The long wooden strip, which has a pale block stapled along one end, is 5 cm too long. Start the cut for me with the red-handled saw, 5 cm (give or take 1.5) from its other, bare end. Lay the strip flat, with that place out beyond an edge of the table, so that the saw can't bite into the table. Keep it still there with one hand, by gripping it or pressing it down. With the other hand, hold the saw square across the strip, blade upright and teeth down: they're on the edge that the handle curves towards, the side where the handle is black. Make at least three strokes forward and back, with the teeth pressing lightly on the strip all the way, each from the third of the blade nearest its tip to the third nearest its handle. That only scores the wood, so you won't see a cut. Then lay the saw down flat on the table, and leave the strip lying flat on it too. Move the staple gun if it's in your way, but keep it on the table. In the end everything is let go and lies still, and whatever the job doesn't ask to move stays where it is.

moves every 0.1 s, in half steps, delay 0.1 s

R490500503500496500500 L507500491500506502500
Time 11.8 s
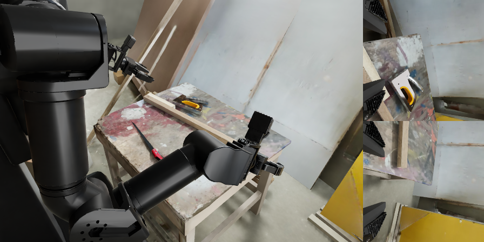C537 R564645394549559564579500439082e457603318 L466642526576557530537500407082e365603443

R480500506498490500500 L512500483500510504500
R457500512496480500500 L527502465501522508500
R441498517496472498500e507478439 L538502450503532510500e481482552
R430502520496468498479e508474433 L545504444503536512480e486480562
R427506517494466499480 L545510440503538514480
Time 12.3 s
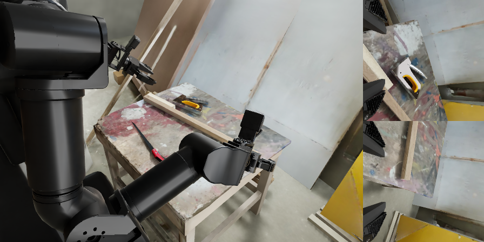C537 R555645396539560570587499451082e457601312 L471643519577561518521503402082e364602449

R422506521494466501482 L549512439501538514482
R426504521494466499490 L547512442503538514489
R426504521494466499500 L547514443503538512500
R426506521494466501500 L547516442503538512500
R424506521496466500500 L545518444503538514500
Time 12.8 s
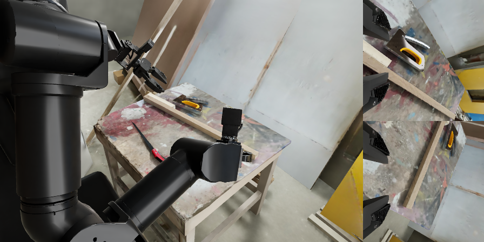C537 R535646401515564575598497482062e460595301 L483646502571570492484505401062e369597464

R426506521496466498500 L547518443503540514500
R426510521494466499500 L547522447503538512500
R426510523494466501500 L545524448503538512500
R426510523496466500500 L543528448503538514500
R428508523496466498500 L546528450503538514500
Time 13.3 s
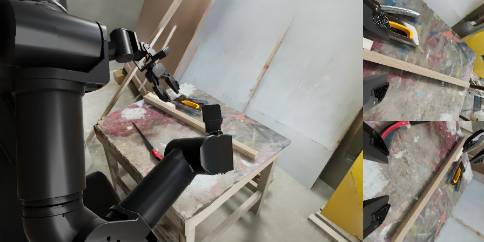C537 R516649406494568573599497512062e466591297 L494653488556578472452503412062e382593473

R428510523494466499500 L544532454503534512500
R428512525494466501500 L540536458503528510500
R428512525496466500500 L529530469503518506500
R430516522496466498500 L520522480500508502500
R430518522494466499500 L509512491
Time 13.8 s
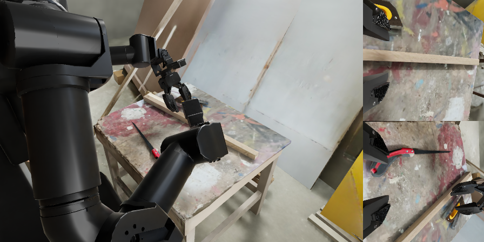C537 R498652412473571565591497541062e473591299 L502660479544582463435500424062e396590475

R430518524494466501500 L502506498
R436520524496468500500
R448522521496472500500
R459518516496478500500
R469516515498486500500
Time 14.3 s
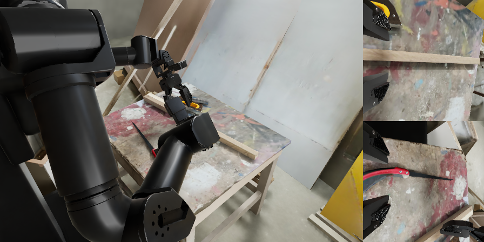C537 R484657417458574553578500562062e478592305 L503660479544582462435500424062e397590474

R475514512500490500500
R479514510500492500500
R485512507498494500500
R487510507498494500500
R489508507
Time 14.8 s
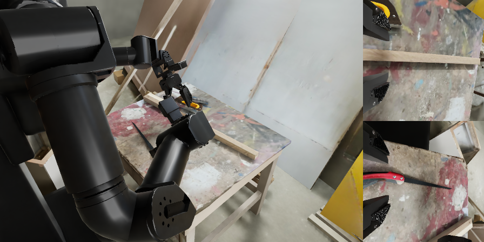C537 R480659419455574550574500567062e479594308 L503661479544582462435500424062e397590474

R491508507500496500500
R489508507
R492508505
R494504503
hold
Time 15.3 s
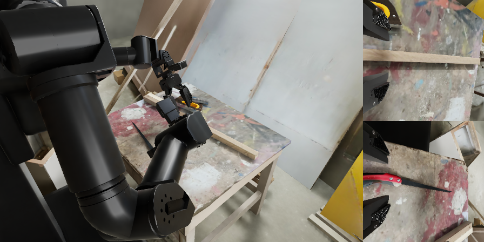C537 R477661420454574549573500569062e479595310 L503661479544582462435500424062e397590474

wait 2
R496508504 L504506498
R495514507 L508514495
R489524511 L513524491
R489528513 L513526489
R487526511 L511524489500502500500
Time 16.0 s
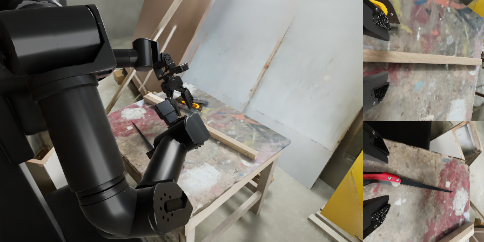C537 R475665422454574549573500569062e478596312 L505665477544582463435500424062e399590473

R492516505 L507516493
R494514505 L506512497
R497514506 L506512497
R494516505 L504512496
R496514504 L504512496
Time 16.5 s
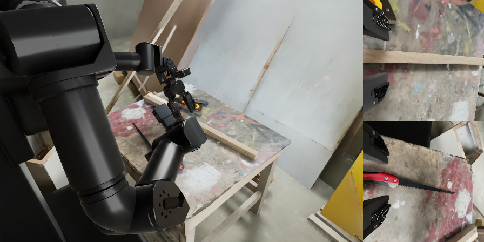C537 R474669423454574549573500569062e477597314 L506668476544582462434500424062e402591472

R496512504 L504510498
R498510504 L502510498
R498510502 L502508498
R498506500500500498460 L502506498502500500460
R498502500500500498460 L500502500502500500460
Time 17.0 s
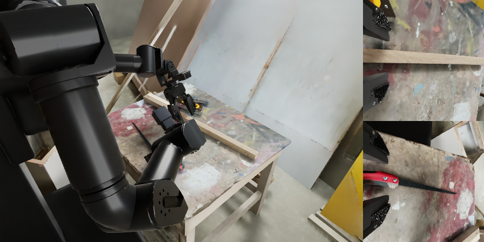C537 R474672424454574549573500569057e477598315 L507670476544582463435501424057e403591471

R498500500500500500460 L500500498500500500460
R500500500500500500461 L500498498498500500461
R500500500500500500468 L500500498500500500474
R500500500500500500467 L498500498500500502476
R500500500500500500467 L500500500500500500476
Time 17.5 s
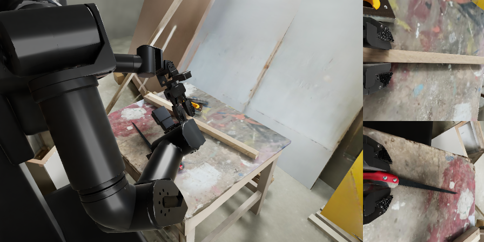C537 R473672424454574549573500569033e477598315 L507670476544582463435501424025e403591471

L500500500500500500476
hold
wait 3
R500490498
R500480496
R503460488500500502490
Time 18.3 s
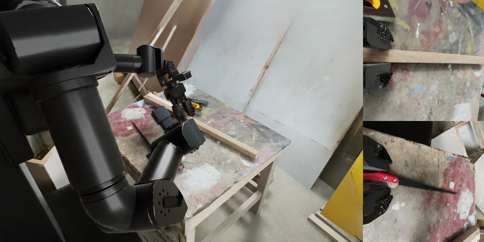C537 R473670424454575548573500569033e477597313 L507670476544582463435501424025e403591471

R508444481
R515438468505508510490 L500498500
R514438461508516517490
R519452448506522524490 L501492490500502500490
R521456446507524528490 L502486480500506500490
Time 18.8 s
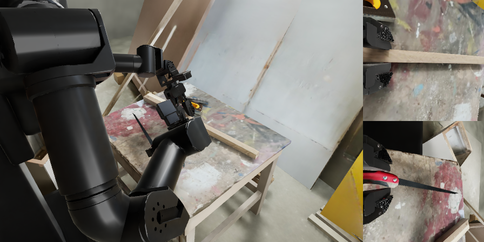C537 R475658417450568554577506563033e475593305 L507670476543582463435500424025e403591471

R524466438507526528490 L508482457500512500490
R526468435507526528490 L509484443500514500490
R526474431507526530490 L514486430500518498490
R528480429507526530490 L515490424498518498490
R528488427507526530490 L513496422498518498490
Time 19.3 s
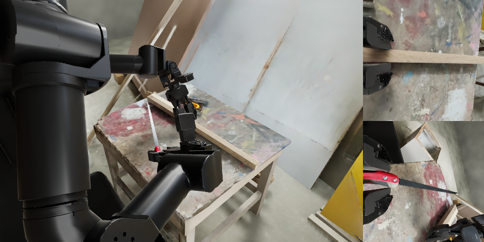C537 R480648400448548571586527544033e466586291 L509668462538582458426500433025e405592469

R526488427507526530490 L513494422500518498490e518496494
R528490427507528530490 L513494422500520500490e520494496
R528492427507528530490 L513494424500520500490
R525496425507526530490 L515496426500518498490
R525498425505526530490 L513500424500518498490
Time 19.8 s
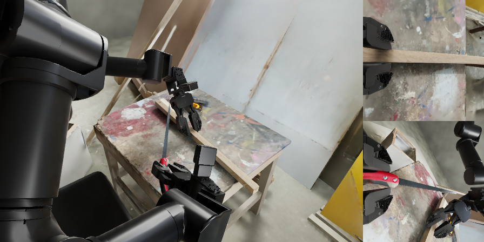C537 R486645383455529585583548528033e455582285 L512667443532582452416500445025e410592465

R528500427505528530490 L511504425500518500490
R526500427507528530490 L511506425500518500490
R524504428507526532490 L510508439500516500490
R524506430507526532490 L508512451500514500490e530488495
R524510434505526532490 L506510475500508500490e520486504
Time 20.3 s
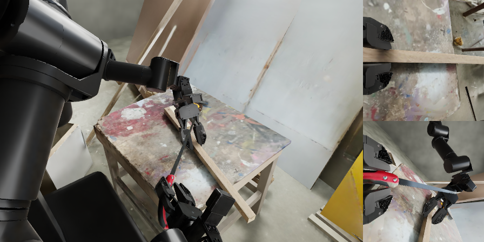C537 R492645366470512595572568514033e449581283 L514669427525582448410500457025e415591461

R522510436505526532490 L503508490
R521510440507526530490 L504504498
R521512442507526530490
R519516448507526532490
R520516452507528532490
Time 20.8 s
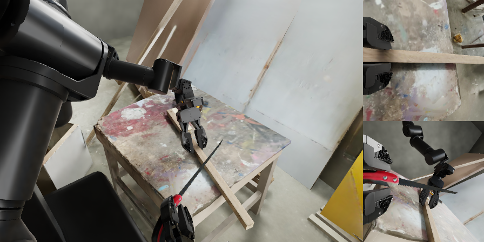C537 R496647353488502599555584505033e446582284 L514670426524582448409500459025e418590461

R516518458507528532490 Le503490514
R515518463507524530490 Le503488516
R510510477506514518490 L498500504
R510510481505516516490 L498502504
R510510483506518520490
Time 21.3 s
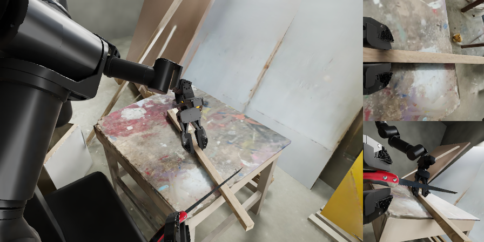C537 R499651344509496599533594501033e445584286 L514670425524582448409500459025e419589462

R507514483504516520490e502500500
R507512489506516518490e502498498
R501514492504514518490 Le503490514
R499516492504514520490 Le505490514
R501508494503510514490
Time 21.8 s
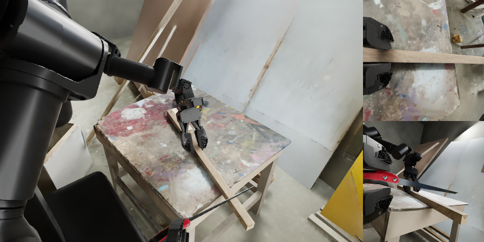C537 R500654341524495597517599501033e444584287 L514670425524582448409500459025e419588464

R501508494503512514490
R504508496505514516490
R500506496503510512490
R502502498502504504490
R504496498
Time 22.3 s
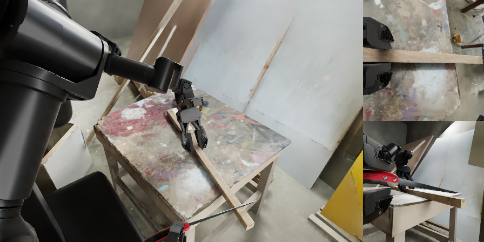C537 R500656341532495595507600503033e443585288 L514670425524582448409500459025e419587464

Le503492508
Le503494508
hold
hold
hold
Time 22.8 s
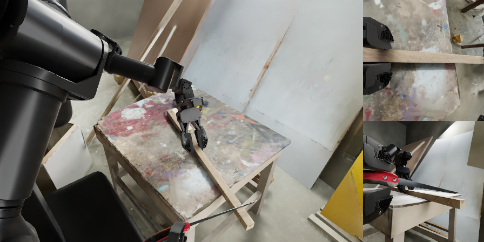C537 R501656340532494594507600503033e443585288 L514670425524582448409500459025e419587465

hold
R500506502498502502490
R498510504
R496512504500502504490
R496512504500502504490
R496512502
R498510502498502502490
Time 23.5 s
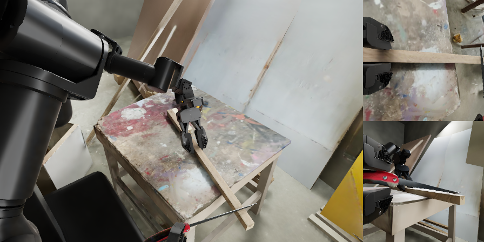C537 R500658341534496594505600502033e443586289 L514670425524582448409500459025e419587465

R515508509
R532506515
R554504523
R565506528
R567506532
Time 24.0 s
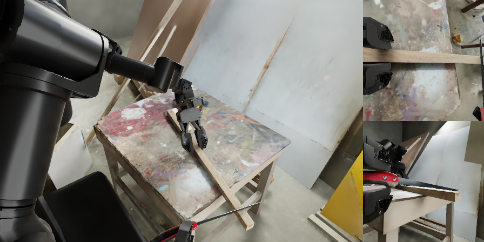C537 R507660344534497594505600501033e447589291 L514670425524582448409500459025e419587465

R567506532500500502490
R569506532
R569506530
R567508530
R565508530500500504490
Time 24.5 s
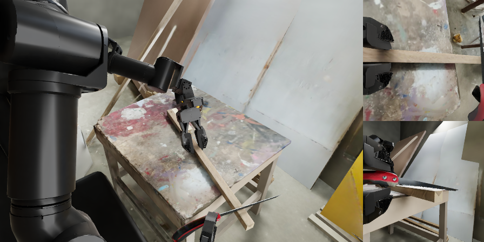C537 R526662352534498594504600501033e460593297 L514670425524582448409500459025e419587465

R540504520501500506490
R515502507498500504490
R473500486497500506490
R445494475497500506490
R427494469
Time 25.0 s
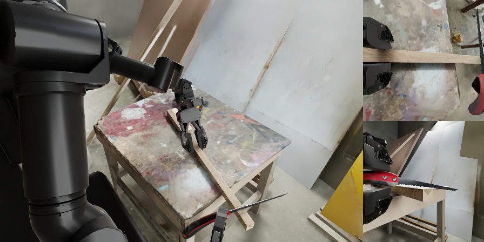C537 R527662353535500594500600500033e462592298 L514670425524582448409500459025e419587465

R425496471
R429496470498500504490
R435496472
R444496475
R454496480e459492494
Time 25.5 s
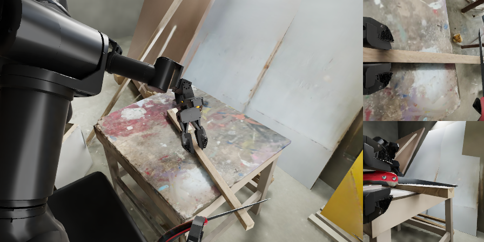C537 R511660346534501594497600500032e449589291 L514670425524582448409500459025e419587465

R462496483e468494497
R473496486
R481496490
R483498493
R485498493
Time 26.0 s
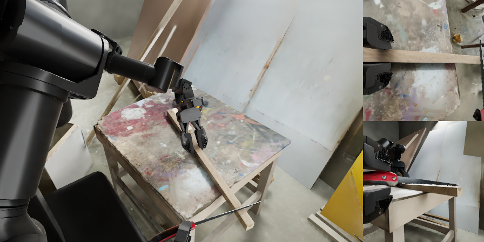C537 R504660343534502594497600499032e443587289 L514670425524582448409500459025e419587465

R485498493
R485498493
R486498495
R488498495
R492498497
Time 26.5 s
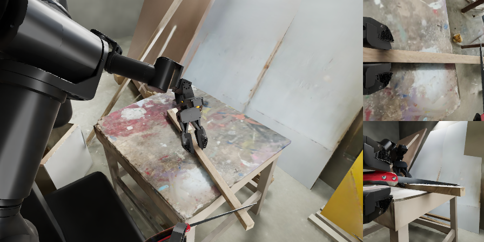C537 R501660341534502594497600499032e441586289 L514670425524582448409500459025e419587465

R496498498
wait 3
R502502498
R504504496500500502490
R518504504
R533504513
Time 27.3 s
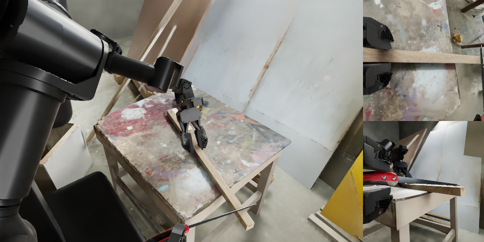C537 R501660341534502594497600499032e443586289 L514670425524582448409500459025e419587465

R552506523
R563506530
R567506532
R567506532500500502490
R569506532
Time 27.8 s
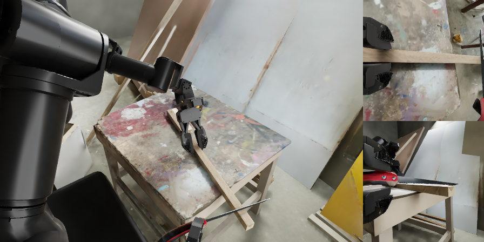C537 R514661347534502594496600499032e451590293 L514670425524582448409500459025e419587465

R569506532
R567506532500500502490
R565508530
R540504518498500504490
R515500507499500506490
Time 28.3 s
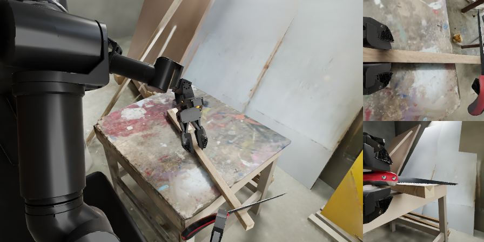C537 R531663355534503594495600499032e463593298 L514670425524582448409500459025e419587465

R473498486497500506490
R445496475497500506490
R429496468
R427496469
R429496468498498504490
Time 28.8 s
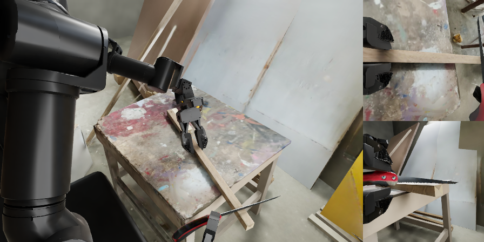C537 R522662350534506594491600497032e456591294 L514670425524582448409500459025e419587465

R429496468
R431496468
R431496468e445486489
R441498473e453488492
R454496478
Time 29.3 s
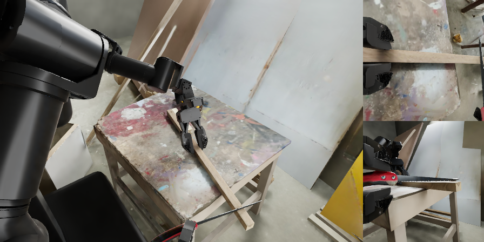C537 R503660342534506594490599497032e444587289 L514670425524582448409500459025e419587465

R491500495
R523502510
R552504523
R565506528
R569506532
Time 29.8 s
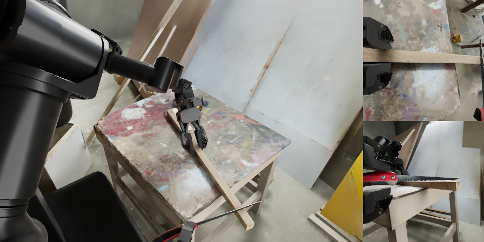C537 R509661344534507594490599496032e446588291 L514670425524582448409500459025e419587465

R567506534
R567506532
R569504532
R567506532500500502490
R565506532
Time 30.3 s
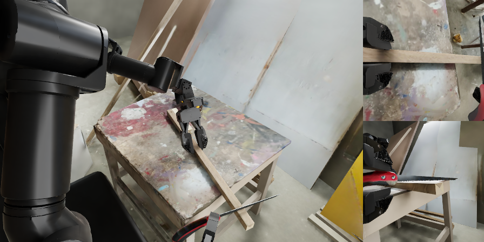C537 R524662351534507594490599496032e458592295 L514670425524582448409500459025e419587465

R540504518498500504490
R515502507497500506490
R473500486497500506490
R445494475499500506490
R429496468499500506490
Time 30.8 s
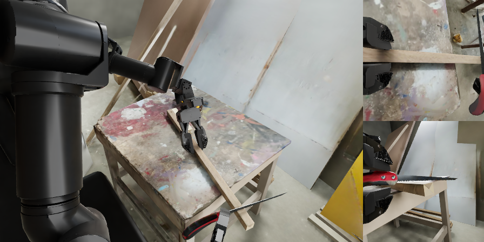C537 R527662352534510594486599495032e460592296 L514670425524582448409500459025e419587465

R429496468
R429496468
R429498466
R429498466
R429498468
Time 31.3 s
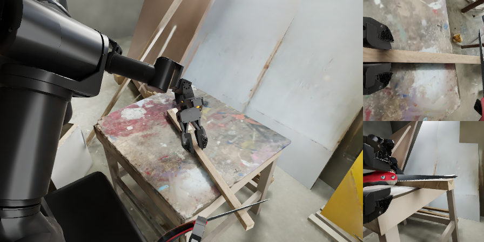C537 R510661345533510594485599495032e447588290 L514670425524582448409500459025e419587465

R439498473
R450498478
R489502495
R523504510
R552506523
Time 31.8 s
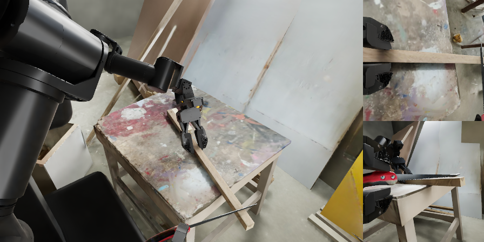C537 R503660342533511594485599494032e442585289 L514670425524582448409500459025e419587465

R563506530500500502490
R567506532
R567506532
R567506532
R567506532500500502490e553522533
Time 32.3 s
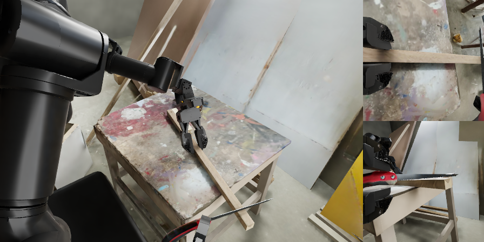C537 R519662349533512594484598493032e453590293 L514670425524582448409500459025e419587465

R567506532
R571504530500502502490
R542502518498500504490
R513500507499500506490
R471500489499500508490
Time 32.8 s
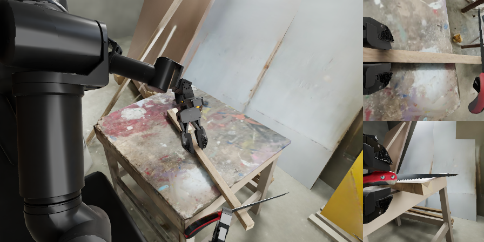C537 R531663355533513594481598492032e461593297 L514670425524582448409500459025e419587465

R447496475499500506490
R431496468
R427498467
R427498469496500504490
R427498467
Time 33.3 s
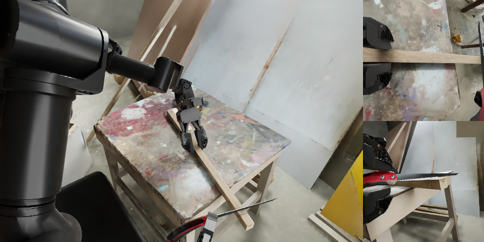C537 R517661348533514593479597493032e450590293 L514670425524582448409500459025e419587465

R425500467
R427500467
R437500472
R448502477
R471458489
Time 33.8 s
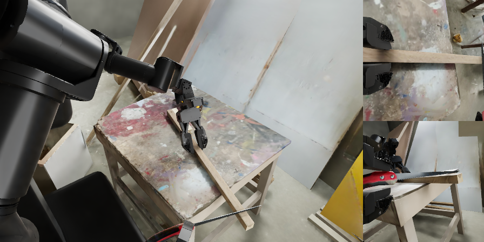C537 R502660341533515593478597492033e438584288 L514670425524582448409500459025e419587465

R488414495
R500430496
R500474498
R496498502
hold
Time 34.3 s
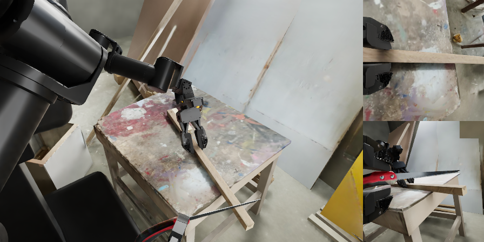C537 R501649340533516593478597491033e432580286 L514670425524582448409500459025e419587465

hold
hold
R503496510 L500500500500500500538
R508494517500498498490 L500500500500500500538
R518490539495494490490 L502500500500500500535
R525488556491490485490 L502498500500500500519
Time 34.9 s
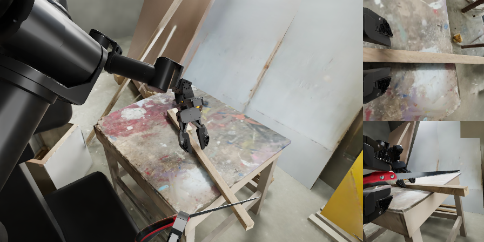C537 R501649344531518593479597488033e432580286 L514671425524582448409500459056e419587465

R530484566488486477490 L500494500500500500507
R532484567484482473490e512502499 L500490500
R533488571481482472490e518502496 L497468508
R529490574484480473490 L493446517
R524494566486482477490 L494432527e480476548
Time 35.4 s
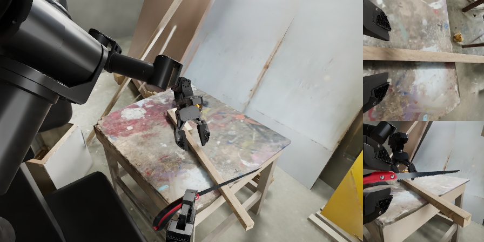C537 R509647360522527594502596472033e434583288 L512666427523582448409499459062e417586468

R526492560488486477490 L493428531e480474548
R520494548488488481490 L491440531
R520494548488488481490 L489440529
R523496552488486479490 L487436535
R521494550490488483490e530506499 L491442537
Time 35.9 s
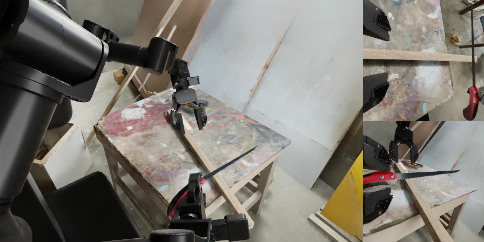C537 R514647372517535592522590462033e439586289 L509651435523582448409500459062e412581478

R523496556488486481490e536508503 L491448535
R526500564484482475490 L489450531
R531496576484482473490 L494466523
R531494576486482473490 L501482510
R529496574486480473490 L500492500
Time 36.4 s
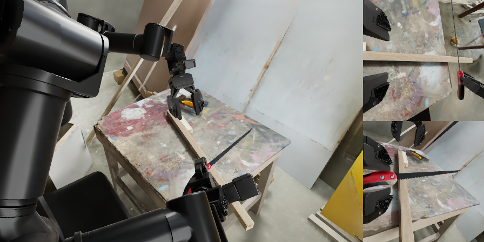C537 R520648385512544589542579455033e448589292 L507643441524582448409500458062e409578483

R531498574483480471490 L500494500
R531500576483482471490 L502494500
R529500576484482473490 L502494500
R529502576484480473490 L502496500
R529504574484480473490 L502496500
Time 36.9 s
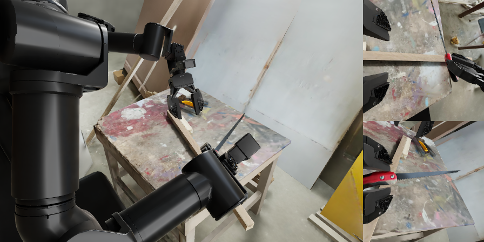C537 R528650404510557582568556452032e464593299 L507643441524582448409500459062e409577483

R527508572484482475490 L502496500
R526512570482482476490
R529514572482480474490
R529516572482480474490
R526522568482482476490
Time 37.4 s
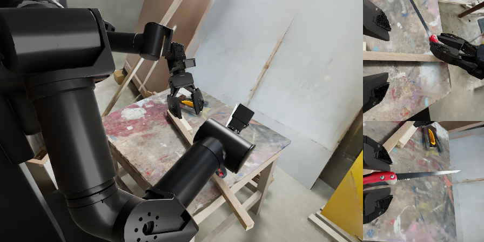C537 R535653421512567573585531458032e480595311 L507642441524582448409500459062e409577483

R526524566482482476490
R526532562482482474490
R521534556484482475490
R511522535491488485490
R508522525493492491490
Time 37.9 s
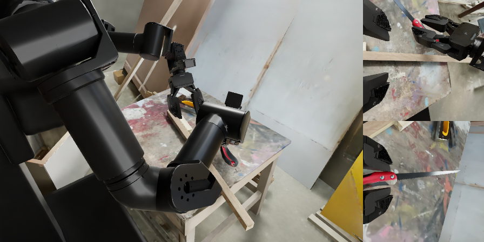C537 R541660434516574565594508468032e490594324 L507642441524582448409500459062e409577483

R512530521493494491490
R508530521495494492490
R505520514497496494490
R507518507
R507516507
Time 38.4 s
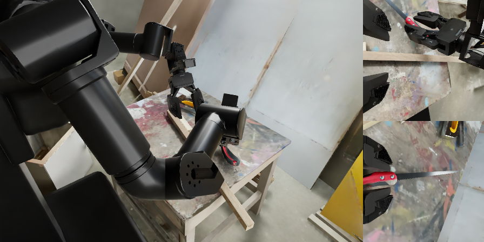C537 R542666437518576563596501471032e492594329 L507642441524582448409500459062e409577483

R505516506
R502514504
R504514504
R504514504
R502512502
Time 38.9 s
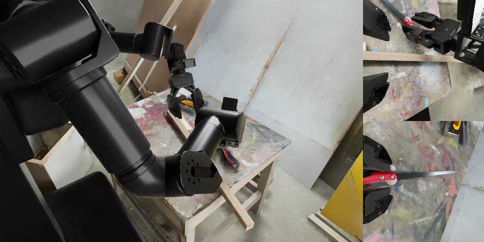C537 R543670438518576563596501471032e491594331 L507642441524582448409500459062e409577483

R502506502
hold
hold
hold
R502500502498500498530
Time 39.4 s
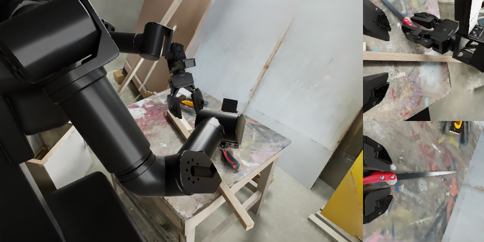C537 R543671438518576563596501471032e491595331 L507642441524582448409500459062e409577483

R502500502498500498530
R500500500500500500528
R500500498500500500515
R500500498500500500505
hold
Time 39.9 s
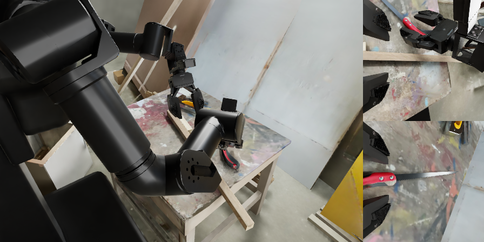C537 R543671439518576563596500471061e491594331 L507642441524582448409500459062e409577483

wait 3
R500486496
R499474494
R497444486
R494422478
R493408472
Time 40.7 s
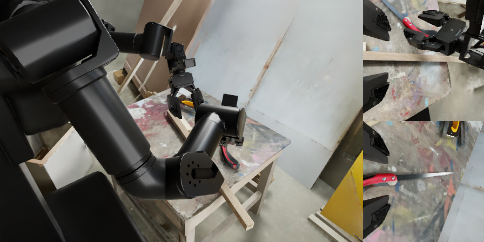C537 R542664436518576562596501471062e492593328 L507642441524582448409500459062e409577483

R493406470
R491424473
R496442478
R497470488
R500488496
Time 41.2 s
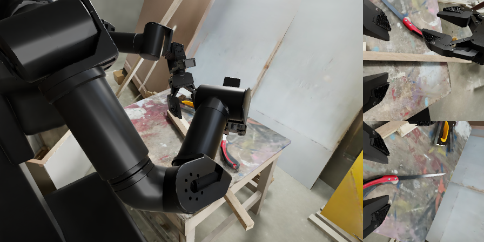C537 R540646430518576563596501471062e493591320 L507642441524582448409500459062e409577483

hold
hold
hold
hold
hold
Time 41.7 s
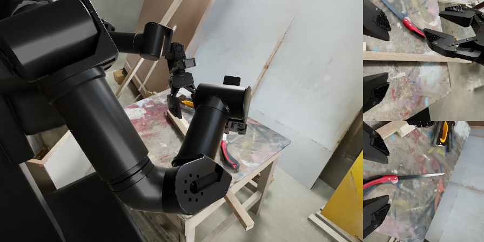C537 R540645429518576563596500471062e493591320 L507642441524582448409500459062e409577483

hold
hold
hold
hold
hold
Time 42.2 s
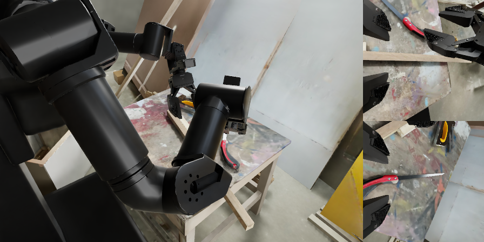C537 R540645429518576563596500471062e493591320 L507642441524582448409500459062e409577483

hold
hold
hold
hold
hold
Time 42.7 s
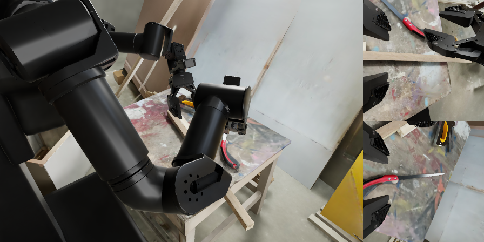C537 R540645429518576563596500471062e493591320 L507642441524582448409500459062e409577483

done
